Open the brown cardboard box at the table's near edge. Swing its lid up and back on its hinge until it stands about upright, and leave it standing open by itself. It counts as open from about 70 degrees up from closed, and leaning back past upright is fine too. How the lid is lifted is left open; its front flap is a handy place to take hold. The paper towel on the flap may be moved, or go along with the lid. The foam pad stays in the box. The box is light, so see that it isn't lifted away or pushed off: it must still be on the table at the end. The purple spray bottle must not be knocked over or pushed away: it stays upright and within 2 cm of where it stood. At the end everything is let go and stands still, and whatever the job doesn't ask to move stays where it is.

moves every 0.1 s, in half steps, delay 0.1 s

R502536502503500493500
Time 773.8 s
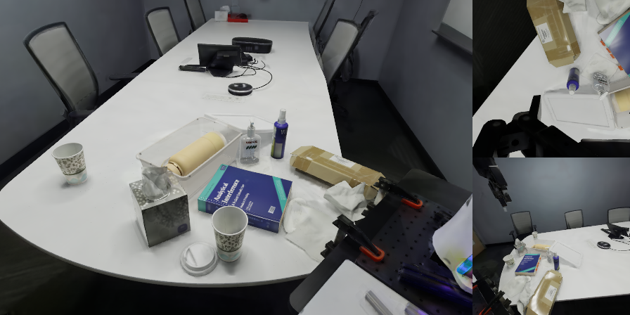C535 R568513426509598519415517450088e631447314

R507572503505498485500
R510618506511496475500
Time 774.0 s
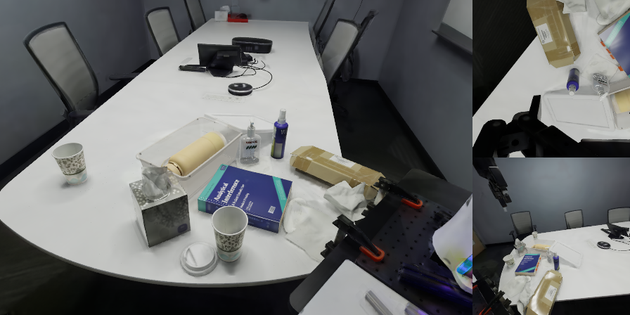C535 R568515426510598519415518450088e631447314

R514650509513496466500
R517668511515498464500
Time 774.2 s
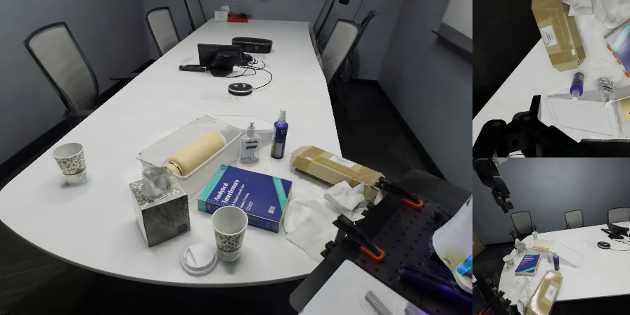C535 R568523426515597521417524449088e629447315

R519674510516498462500
R519672512517496464500
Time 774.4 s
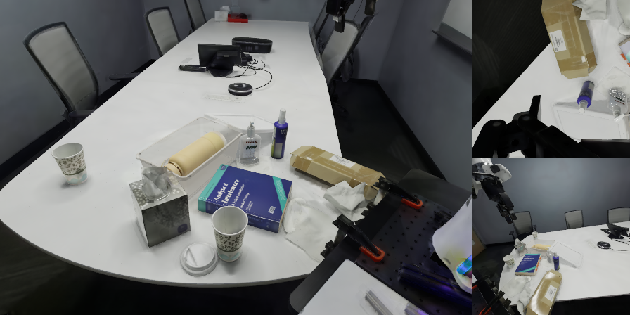C535 R570539426527593525422536449088e625445319

R517670515517496464500
R516668515515496464500
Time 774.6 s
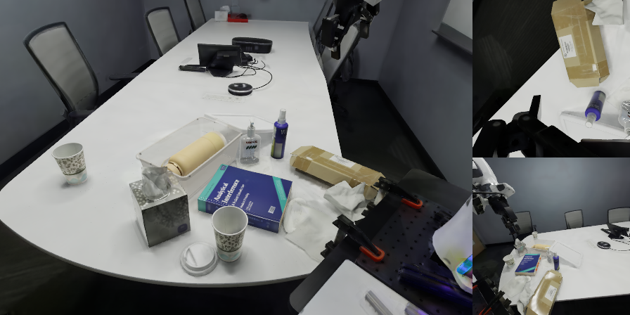C535 R571549426533590528425543450088e621444323

R514668515515496464500
R510672516513496466500
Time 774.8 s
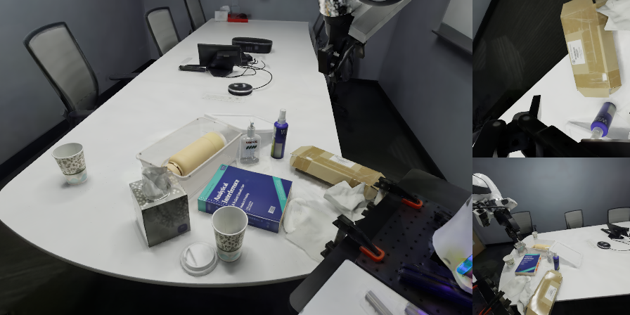C535 R573561426542585532431553451088e615443329

R506674519513496466500
R504678520513496466500
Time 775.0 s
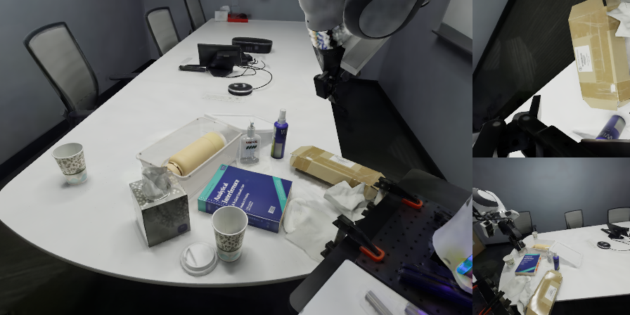C535 R574573427549579536437561452088e608444339

R501680522513498466500
R500678527513498466500
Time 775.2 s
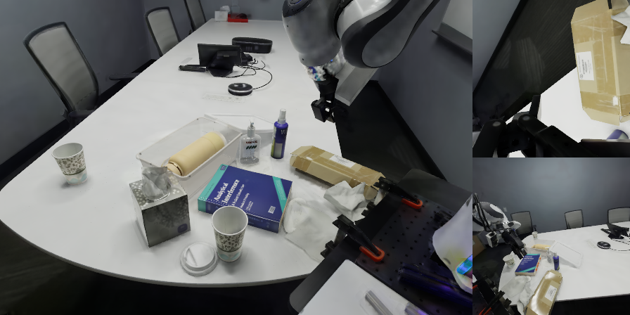C535 R576585426555574539443567453088e601447351

R496680528515498464500
R494670528515498466500
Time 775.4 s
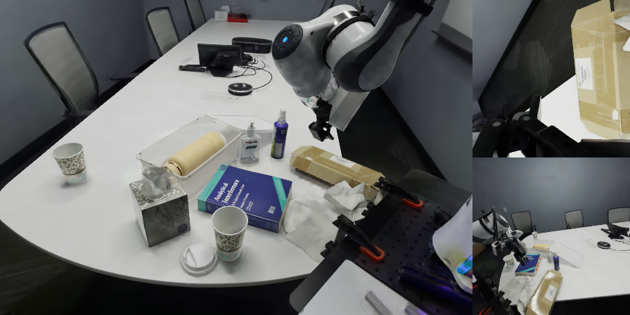C535 R577597427560568542449573454088e594453364

R493660526516498468500
R494634528515498472500
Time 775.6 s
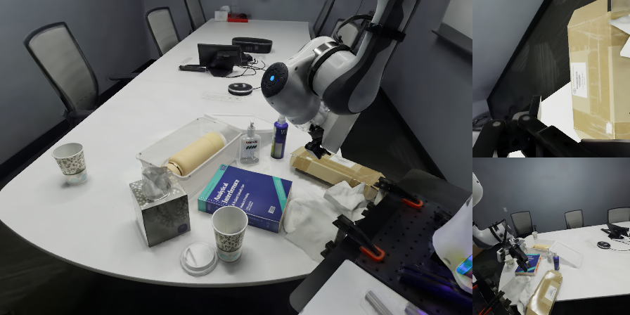C535 R578609427565562544456578455088e585462376

R496610528513498477500
R494578528512498481500
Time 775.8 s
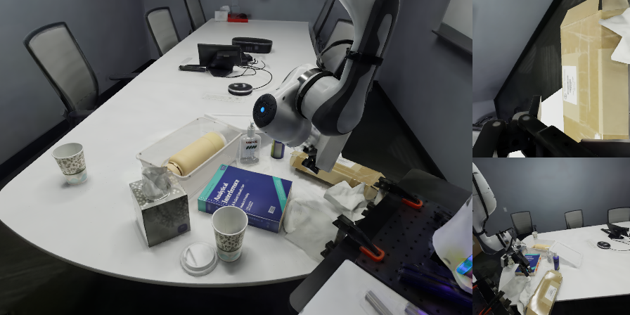C535 R578620427569557545461582457088e578471383

R494554528511498485500
R493530526510498490500
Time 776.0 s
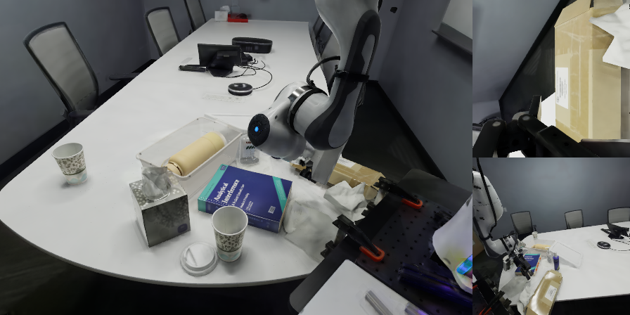C535 R578626427571553546465584458088e573478387

R493516524509498494500
R494504522507498496500
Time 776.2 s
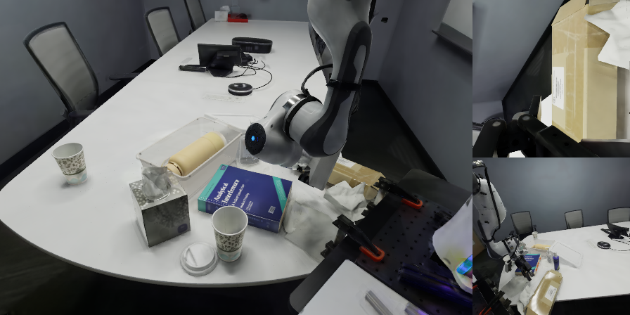C535 R578629428573551546467585459088e571482388

R496498519507498496500
R497494517507498496500
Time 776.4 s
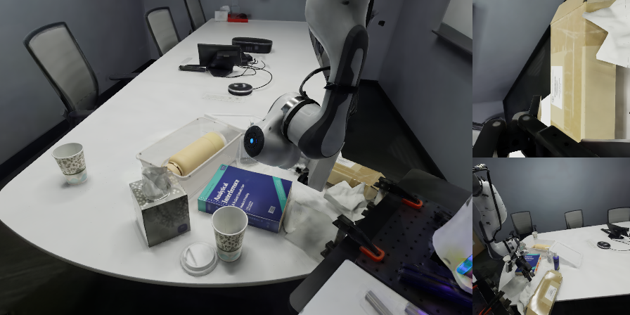C535 R578630428573550546467585459088e570483388

R497494517506498499500
R497496515506496499500
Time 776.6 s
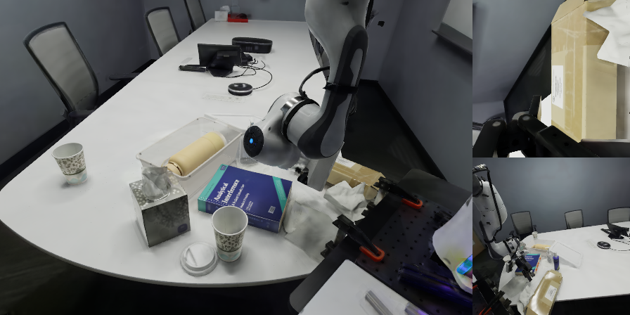C535 R578630429573550547468585459088e570484388

R497496515506498499500
R496496511
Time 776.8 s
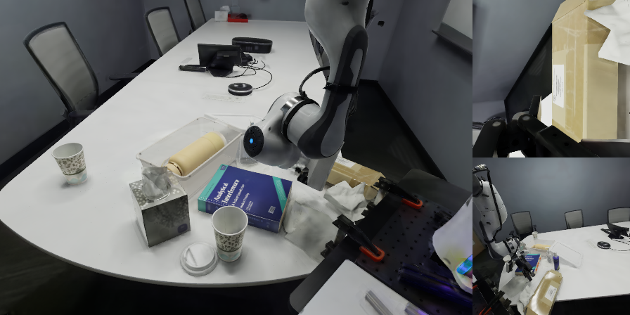C535 R578629429573550547468586460088e570484388

R497498507
R499500504
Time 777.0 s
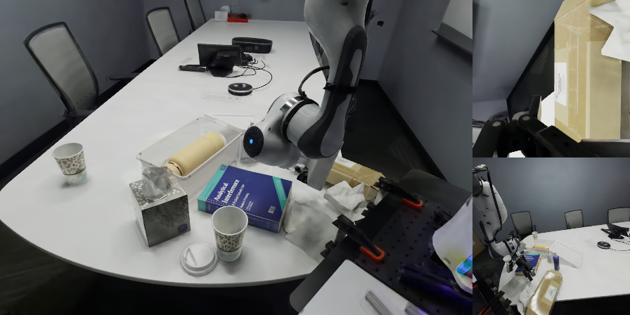C535 R578629430573549548468586461088e570484388

hold
hold
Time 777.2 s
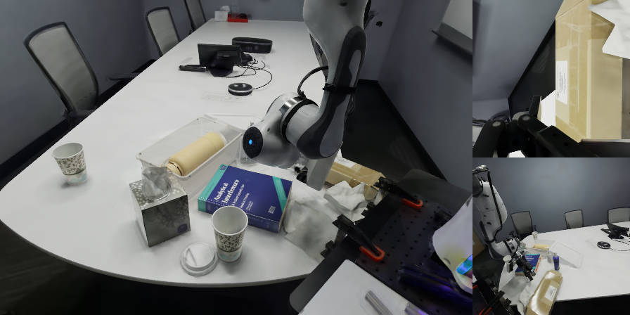C535 R577629430573548549468587461088e569484388

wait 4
R507526503503500495500
R513552505509500492500
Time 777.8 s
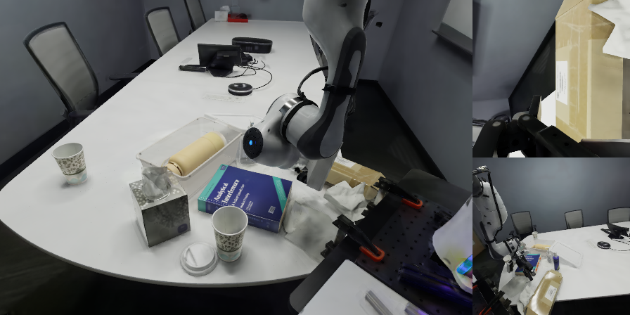C535 R578629431573548549469587461088e569484388

R521562510512500489500
R525566511512500489500
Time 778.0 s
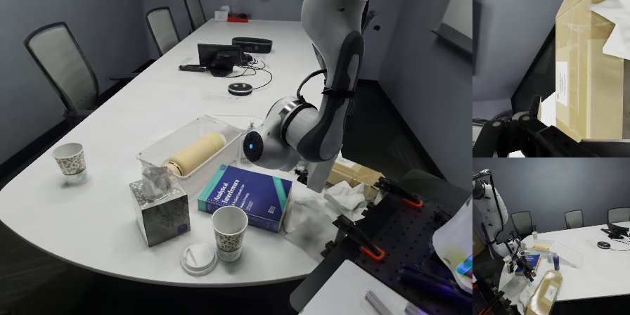C535 R579632431574546550470588463088e568487389

R526554515510500492500
R524540517509500494500
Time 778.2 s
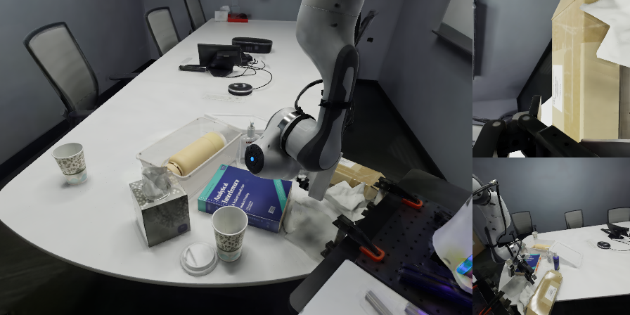C535 R581636432575542551472590466088e565492390

R523526522505500497500
R523518524
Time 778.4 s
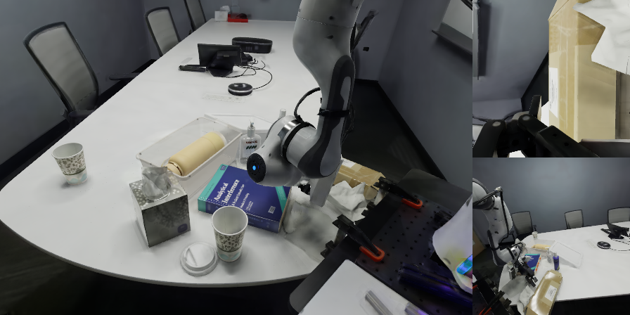C535 R583639433575540552474591468088e564496391

R525512523
R525512521
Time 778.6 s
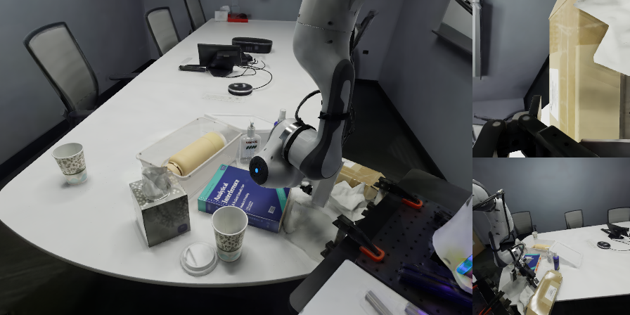C535 R585640435576539553475592469088e564498392

R524510515
R521510512
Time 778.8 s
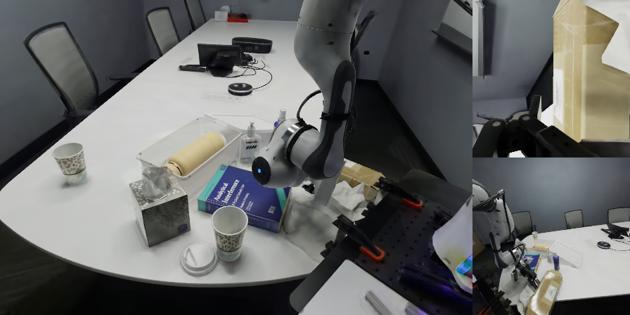C535 R587640437576537553476592470088e564499392

R513508505495502503500
R509506502495502505500
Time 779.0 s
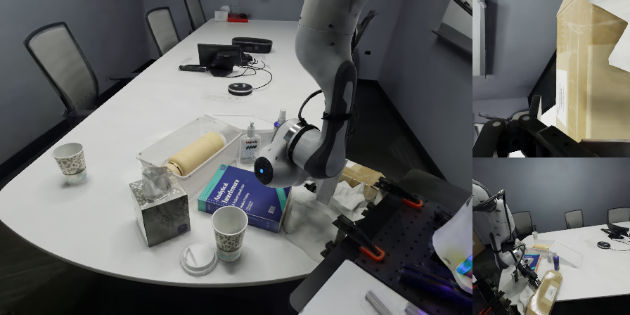C535 R589640438576536554477593470088e564499392

R501498496497502503500
R498488490
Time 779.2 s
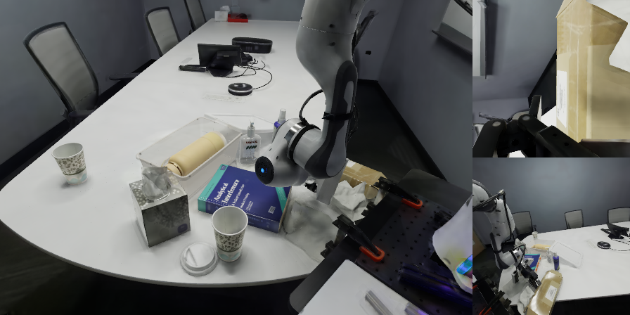C535 R589640438576536554477593470088e565499393

R493478485500502500500
R490466482
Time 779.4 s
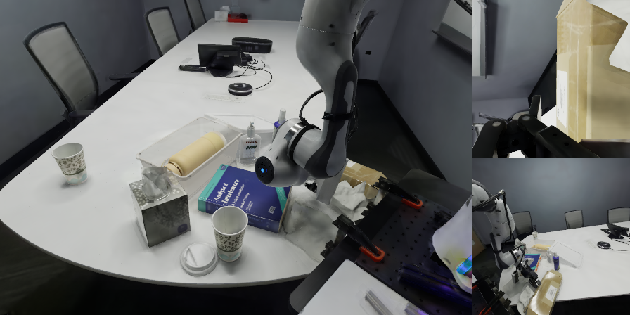C535 R589640438576536554477593470088e564499392

R487448478502502500500
R489432476503502497500
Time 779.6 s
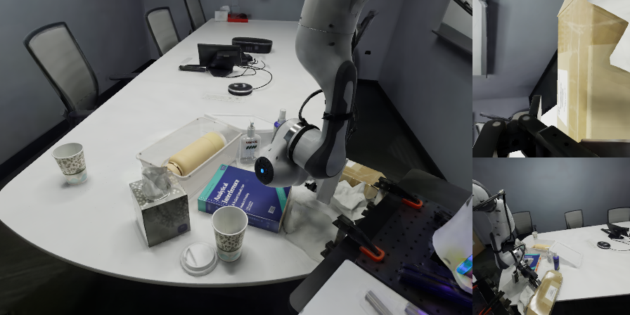C535 R588639438576536554477593471088e564498392

R495416477503504497500
R503406477503506497500
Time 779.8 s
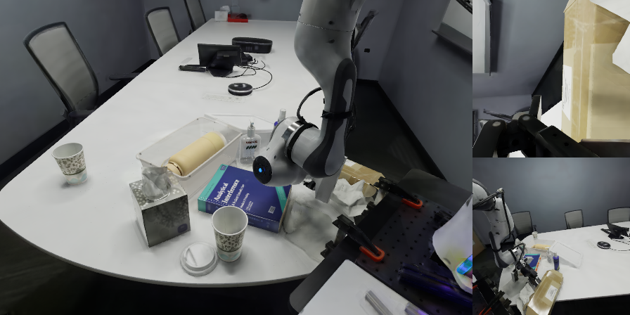C535 R587636439576534556478594472088e564497391

R511396483
R518390490
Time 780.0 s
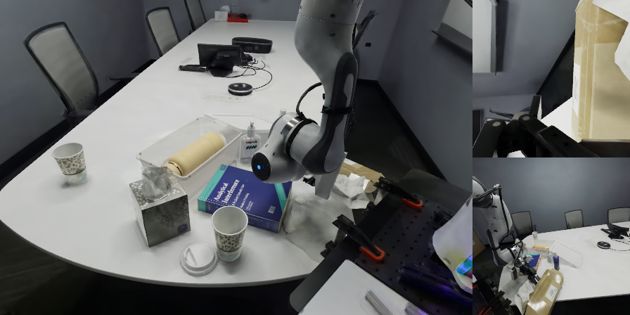C535 R586631439576532556479594474088e564493389

R526390498496504499500
R533392503494504499500
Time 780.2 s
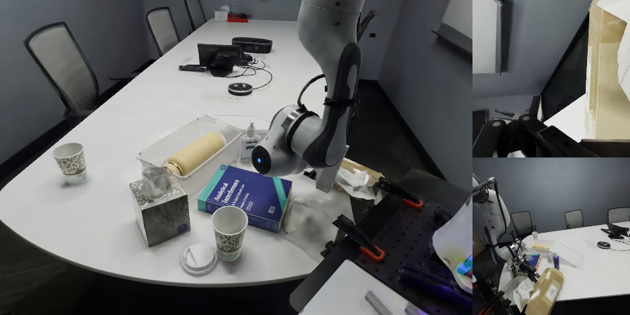C535 R586624440576531557479595476088e566487387

R543400511492506500500
R551406518490506500500
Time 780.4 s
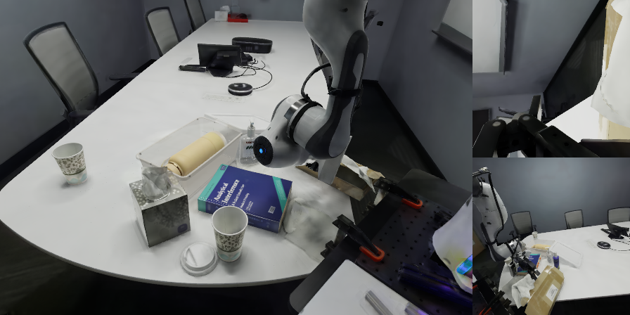C535 R587619441576530557479595477088e568483386

R554418523490504500500
R555426529490504502500
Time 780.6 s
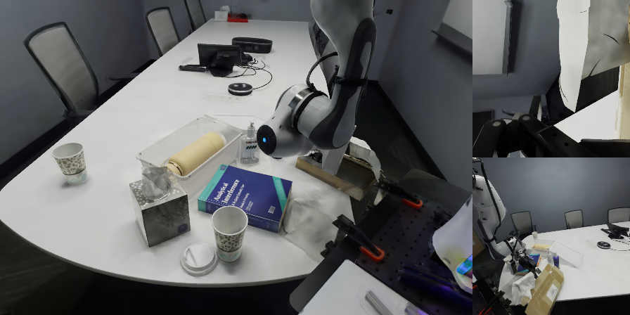C535 R591611445578529556480595478088e572478385

R557440535490500502500
R558448541489500504500
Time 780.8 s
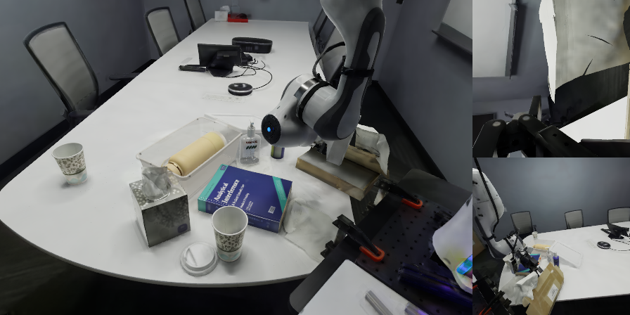C535 R593608447578529555480595478088e574475384

R561458544489500504500
R563466548489500504500
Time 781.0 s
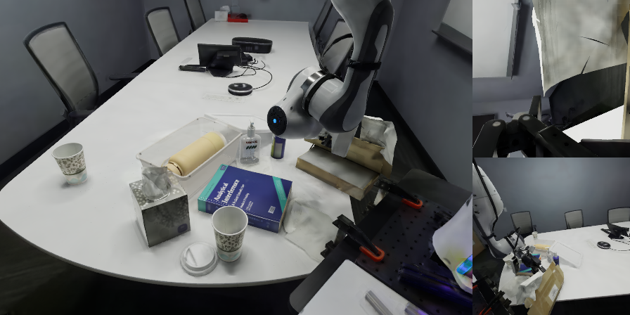C535 R597604451578529555480595478088e577473384

R562474550489498504500
R562480552491498504500
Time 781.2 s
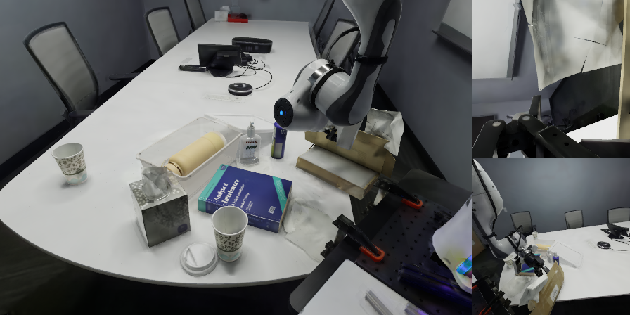C535 R602602456578529555480595478088e580471384

R552488544491498504500
R543492538491500504500
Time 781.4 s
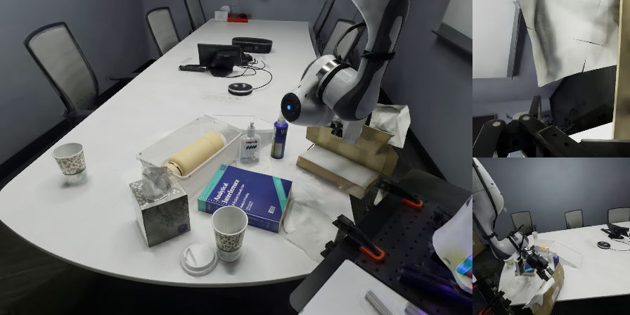C535 R607601461578529555480595477088e582471385

R525496523491500504500
R511498512491498504500
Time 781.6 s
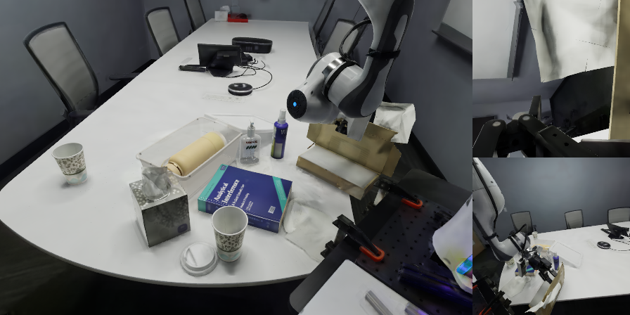C535 R610600464578530555480595477088e584470386

R498498500491498504500
R488500490491498504500
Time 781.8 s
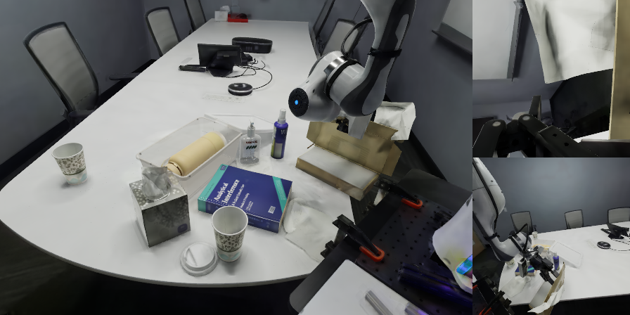C535 R610600464578530555480595477088e584470386

R471492478491498504500
R454486465491498504500
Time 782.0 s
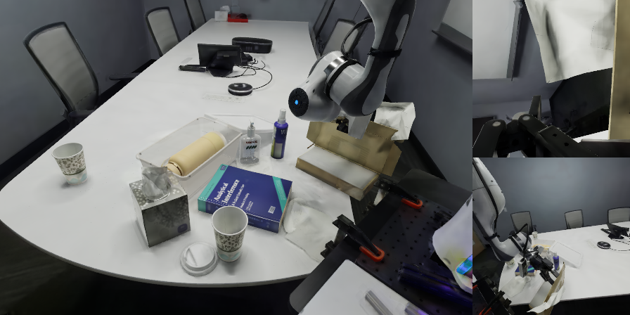C535 R610600464578530555480595477088e584470386

R441476453490500502500
R444466447492502502500
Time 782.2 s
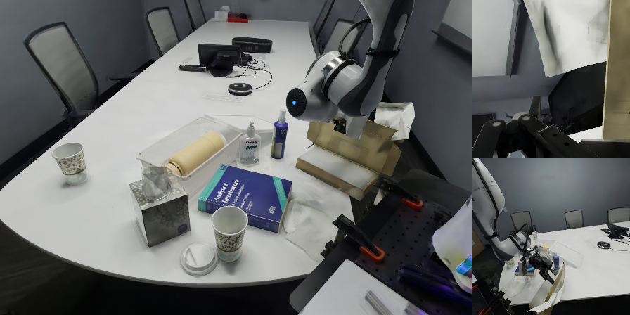C535 R606600464577531556479595476088e583470386

R454460447492504500500
R466450448492504500500
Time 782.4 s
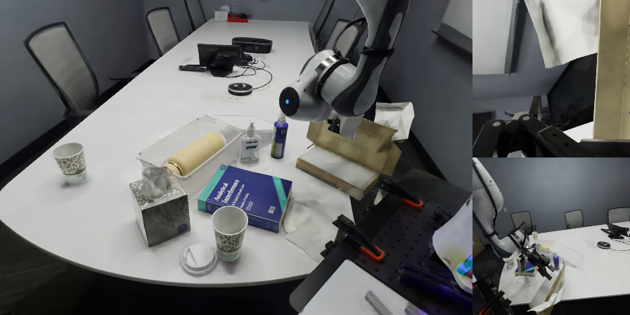C535 R600599461576531557479595476088e582469383

R475444452492504500500
R487442458492504500500
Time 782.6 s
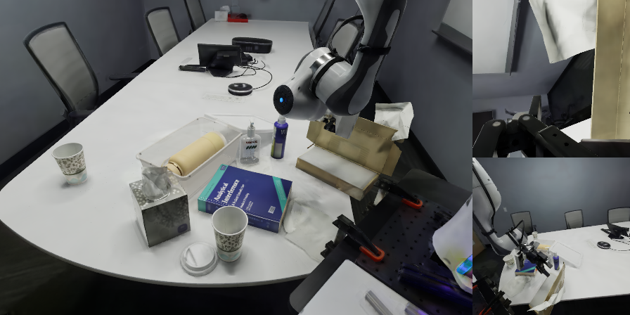C535 R598597459576531556479595476088e581468382

R494444462492504500500
R503456467492504500500
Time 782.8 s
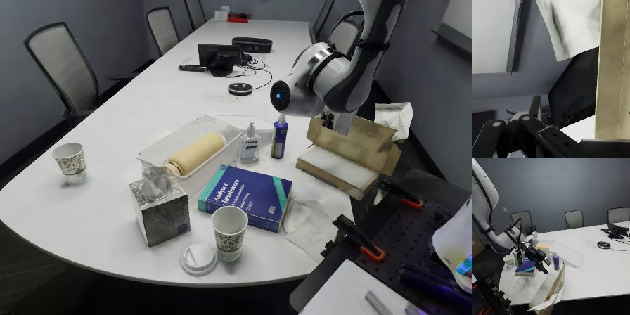C535 R596594458577531556479595476088e582466380

R508470470492504500500
R510480471492504500500
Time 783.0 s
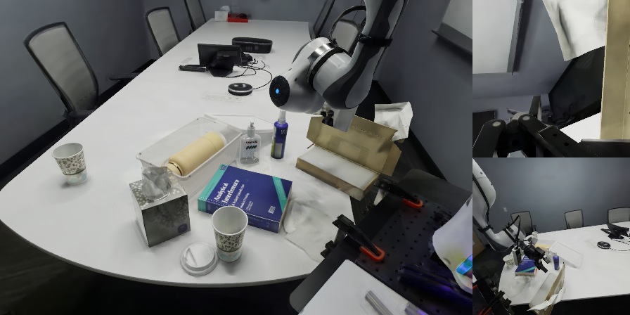C535 R595591458576531556479595477088e583464378

R511486473492504500500
R509488474492504500500
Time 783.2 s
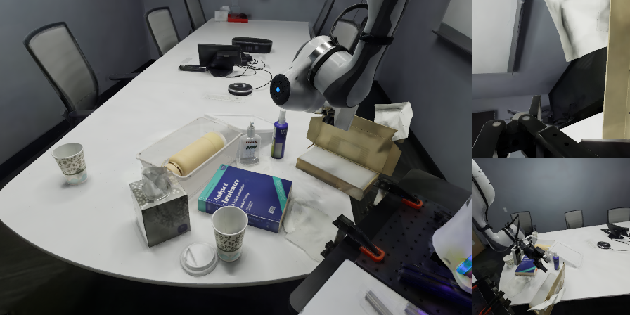C535 R595591458576531556479595476088e583464378

R507488476492504500500
R506488478494502499500
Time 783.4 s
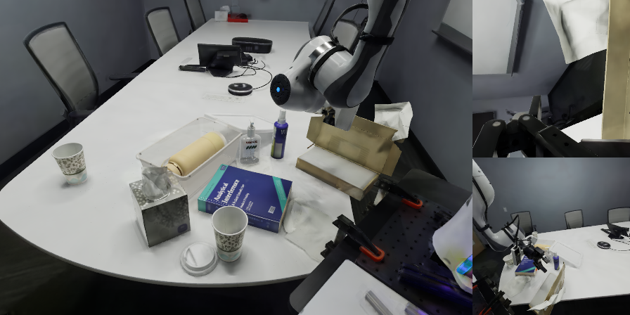C535 R596591457577532555479595476088e583463377

R503488487
R503492493
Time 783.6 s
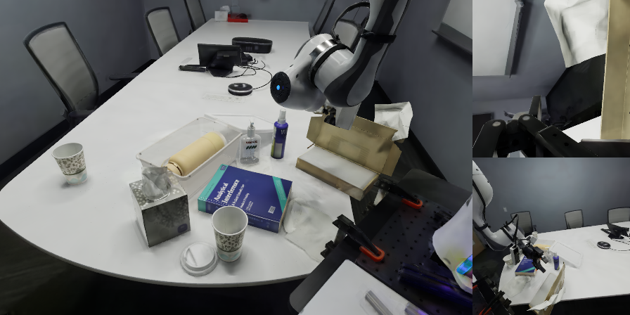C535 R596589455577532555479594474088e584462376

R503498497
hold
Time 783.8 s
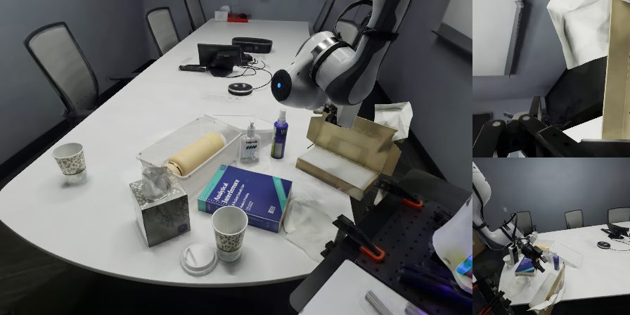C535 R596589454577533554479594474088e585461376

R500506502
R501506504
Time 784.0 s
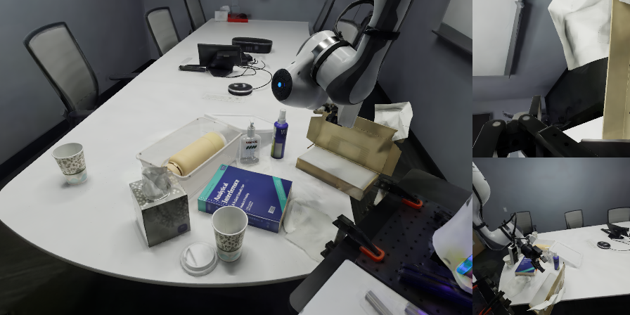C535 R596588454577533554479594473088e585461375

R499506504
R499506504
R499506504
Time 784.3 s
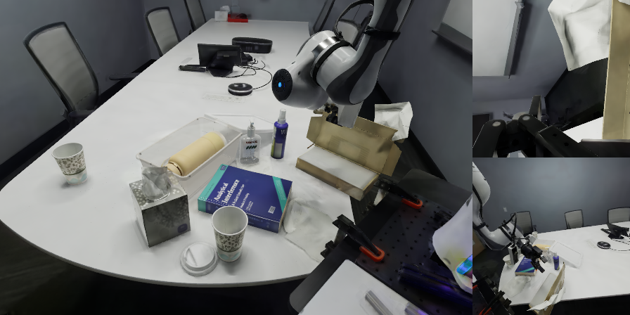C535 R597588454577533554479594473088e585461375

R497506505
R497506505
R497504505
R497504505
R497504505
R497504505
R499504504
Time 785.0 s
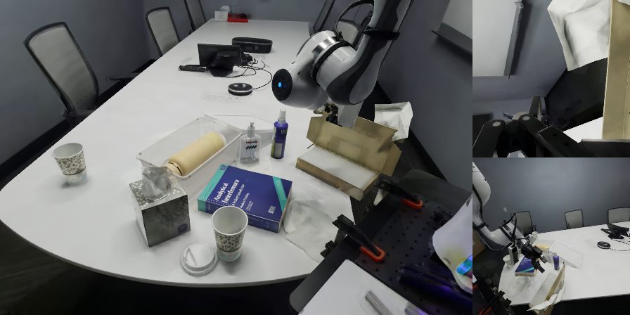C535 R597589454577533554479594473088e585461376

R498504502
hold
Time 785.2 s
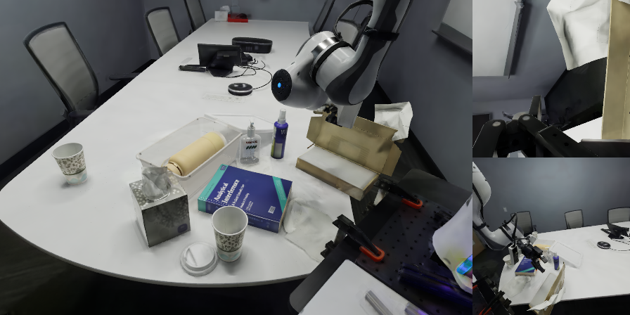C535 R596589454577533554479594473088e585462376

hold
hold
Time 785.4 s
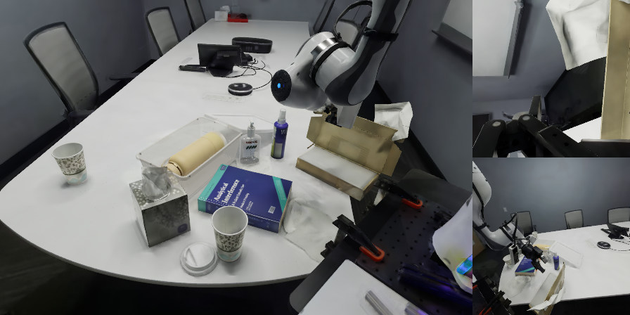C535 R596589454578533554479594473088e585462376

hold
hold
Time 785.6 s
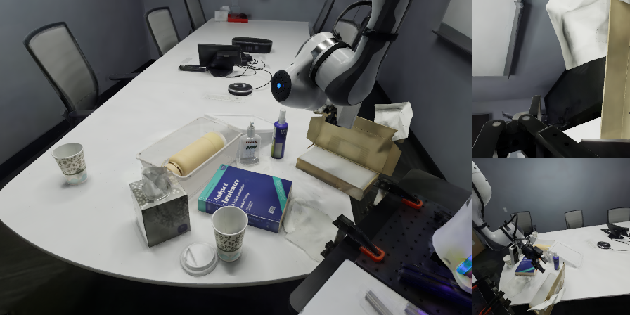C535 R596589454578533554479594473088e585462376

hold
hold
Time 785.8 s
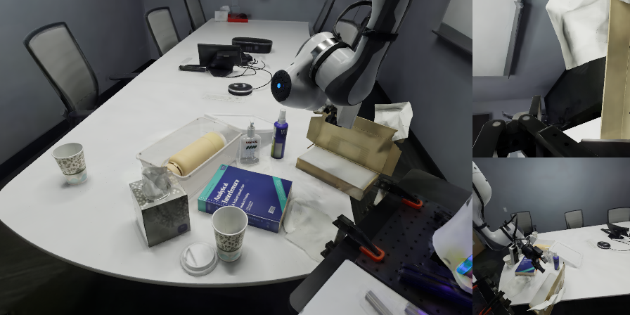C535 R596589454578533554479594473088e585462376

hold
hold
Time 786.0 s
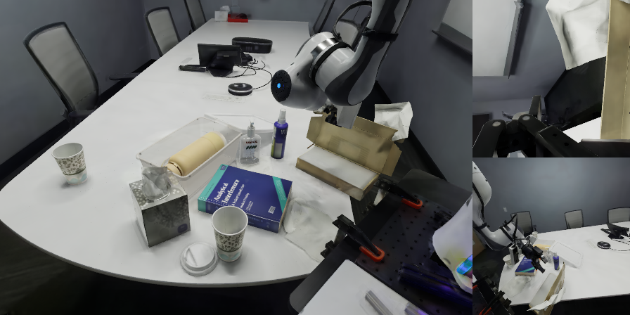C535 R596589454578533554479594473088e585462376

hold
hold
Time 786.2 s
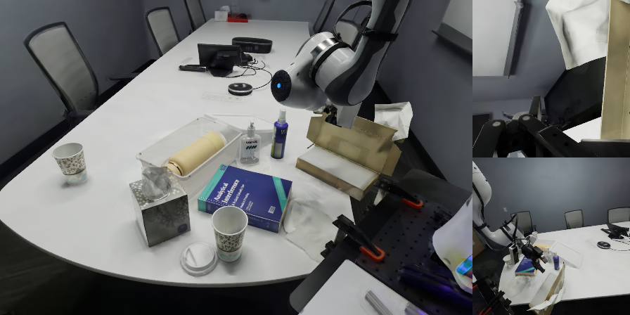C535 R596589454578533554479594473088e585462376

hold
hold
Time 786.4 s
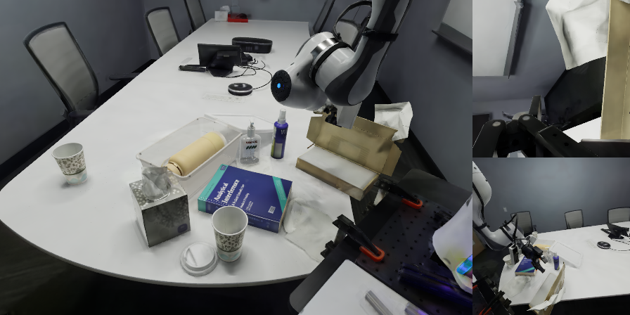C535 R596589454578533554479594473088e585462376

hold
hold
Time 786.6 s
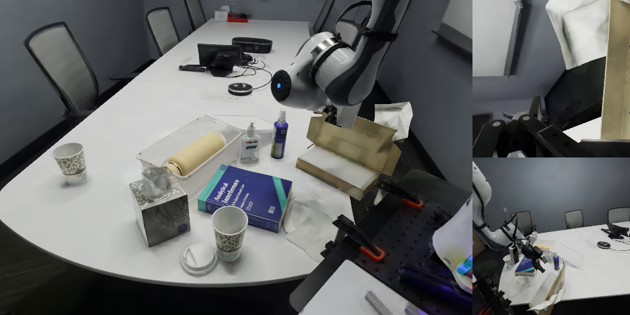C535 R596589454578533554479594473088e585462376

done
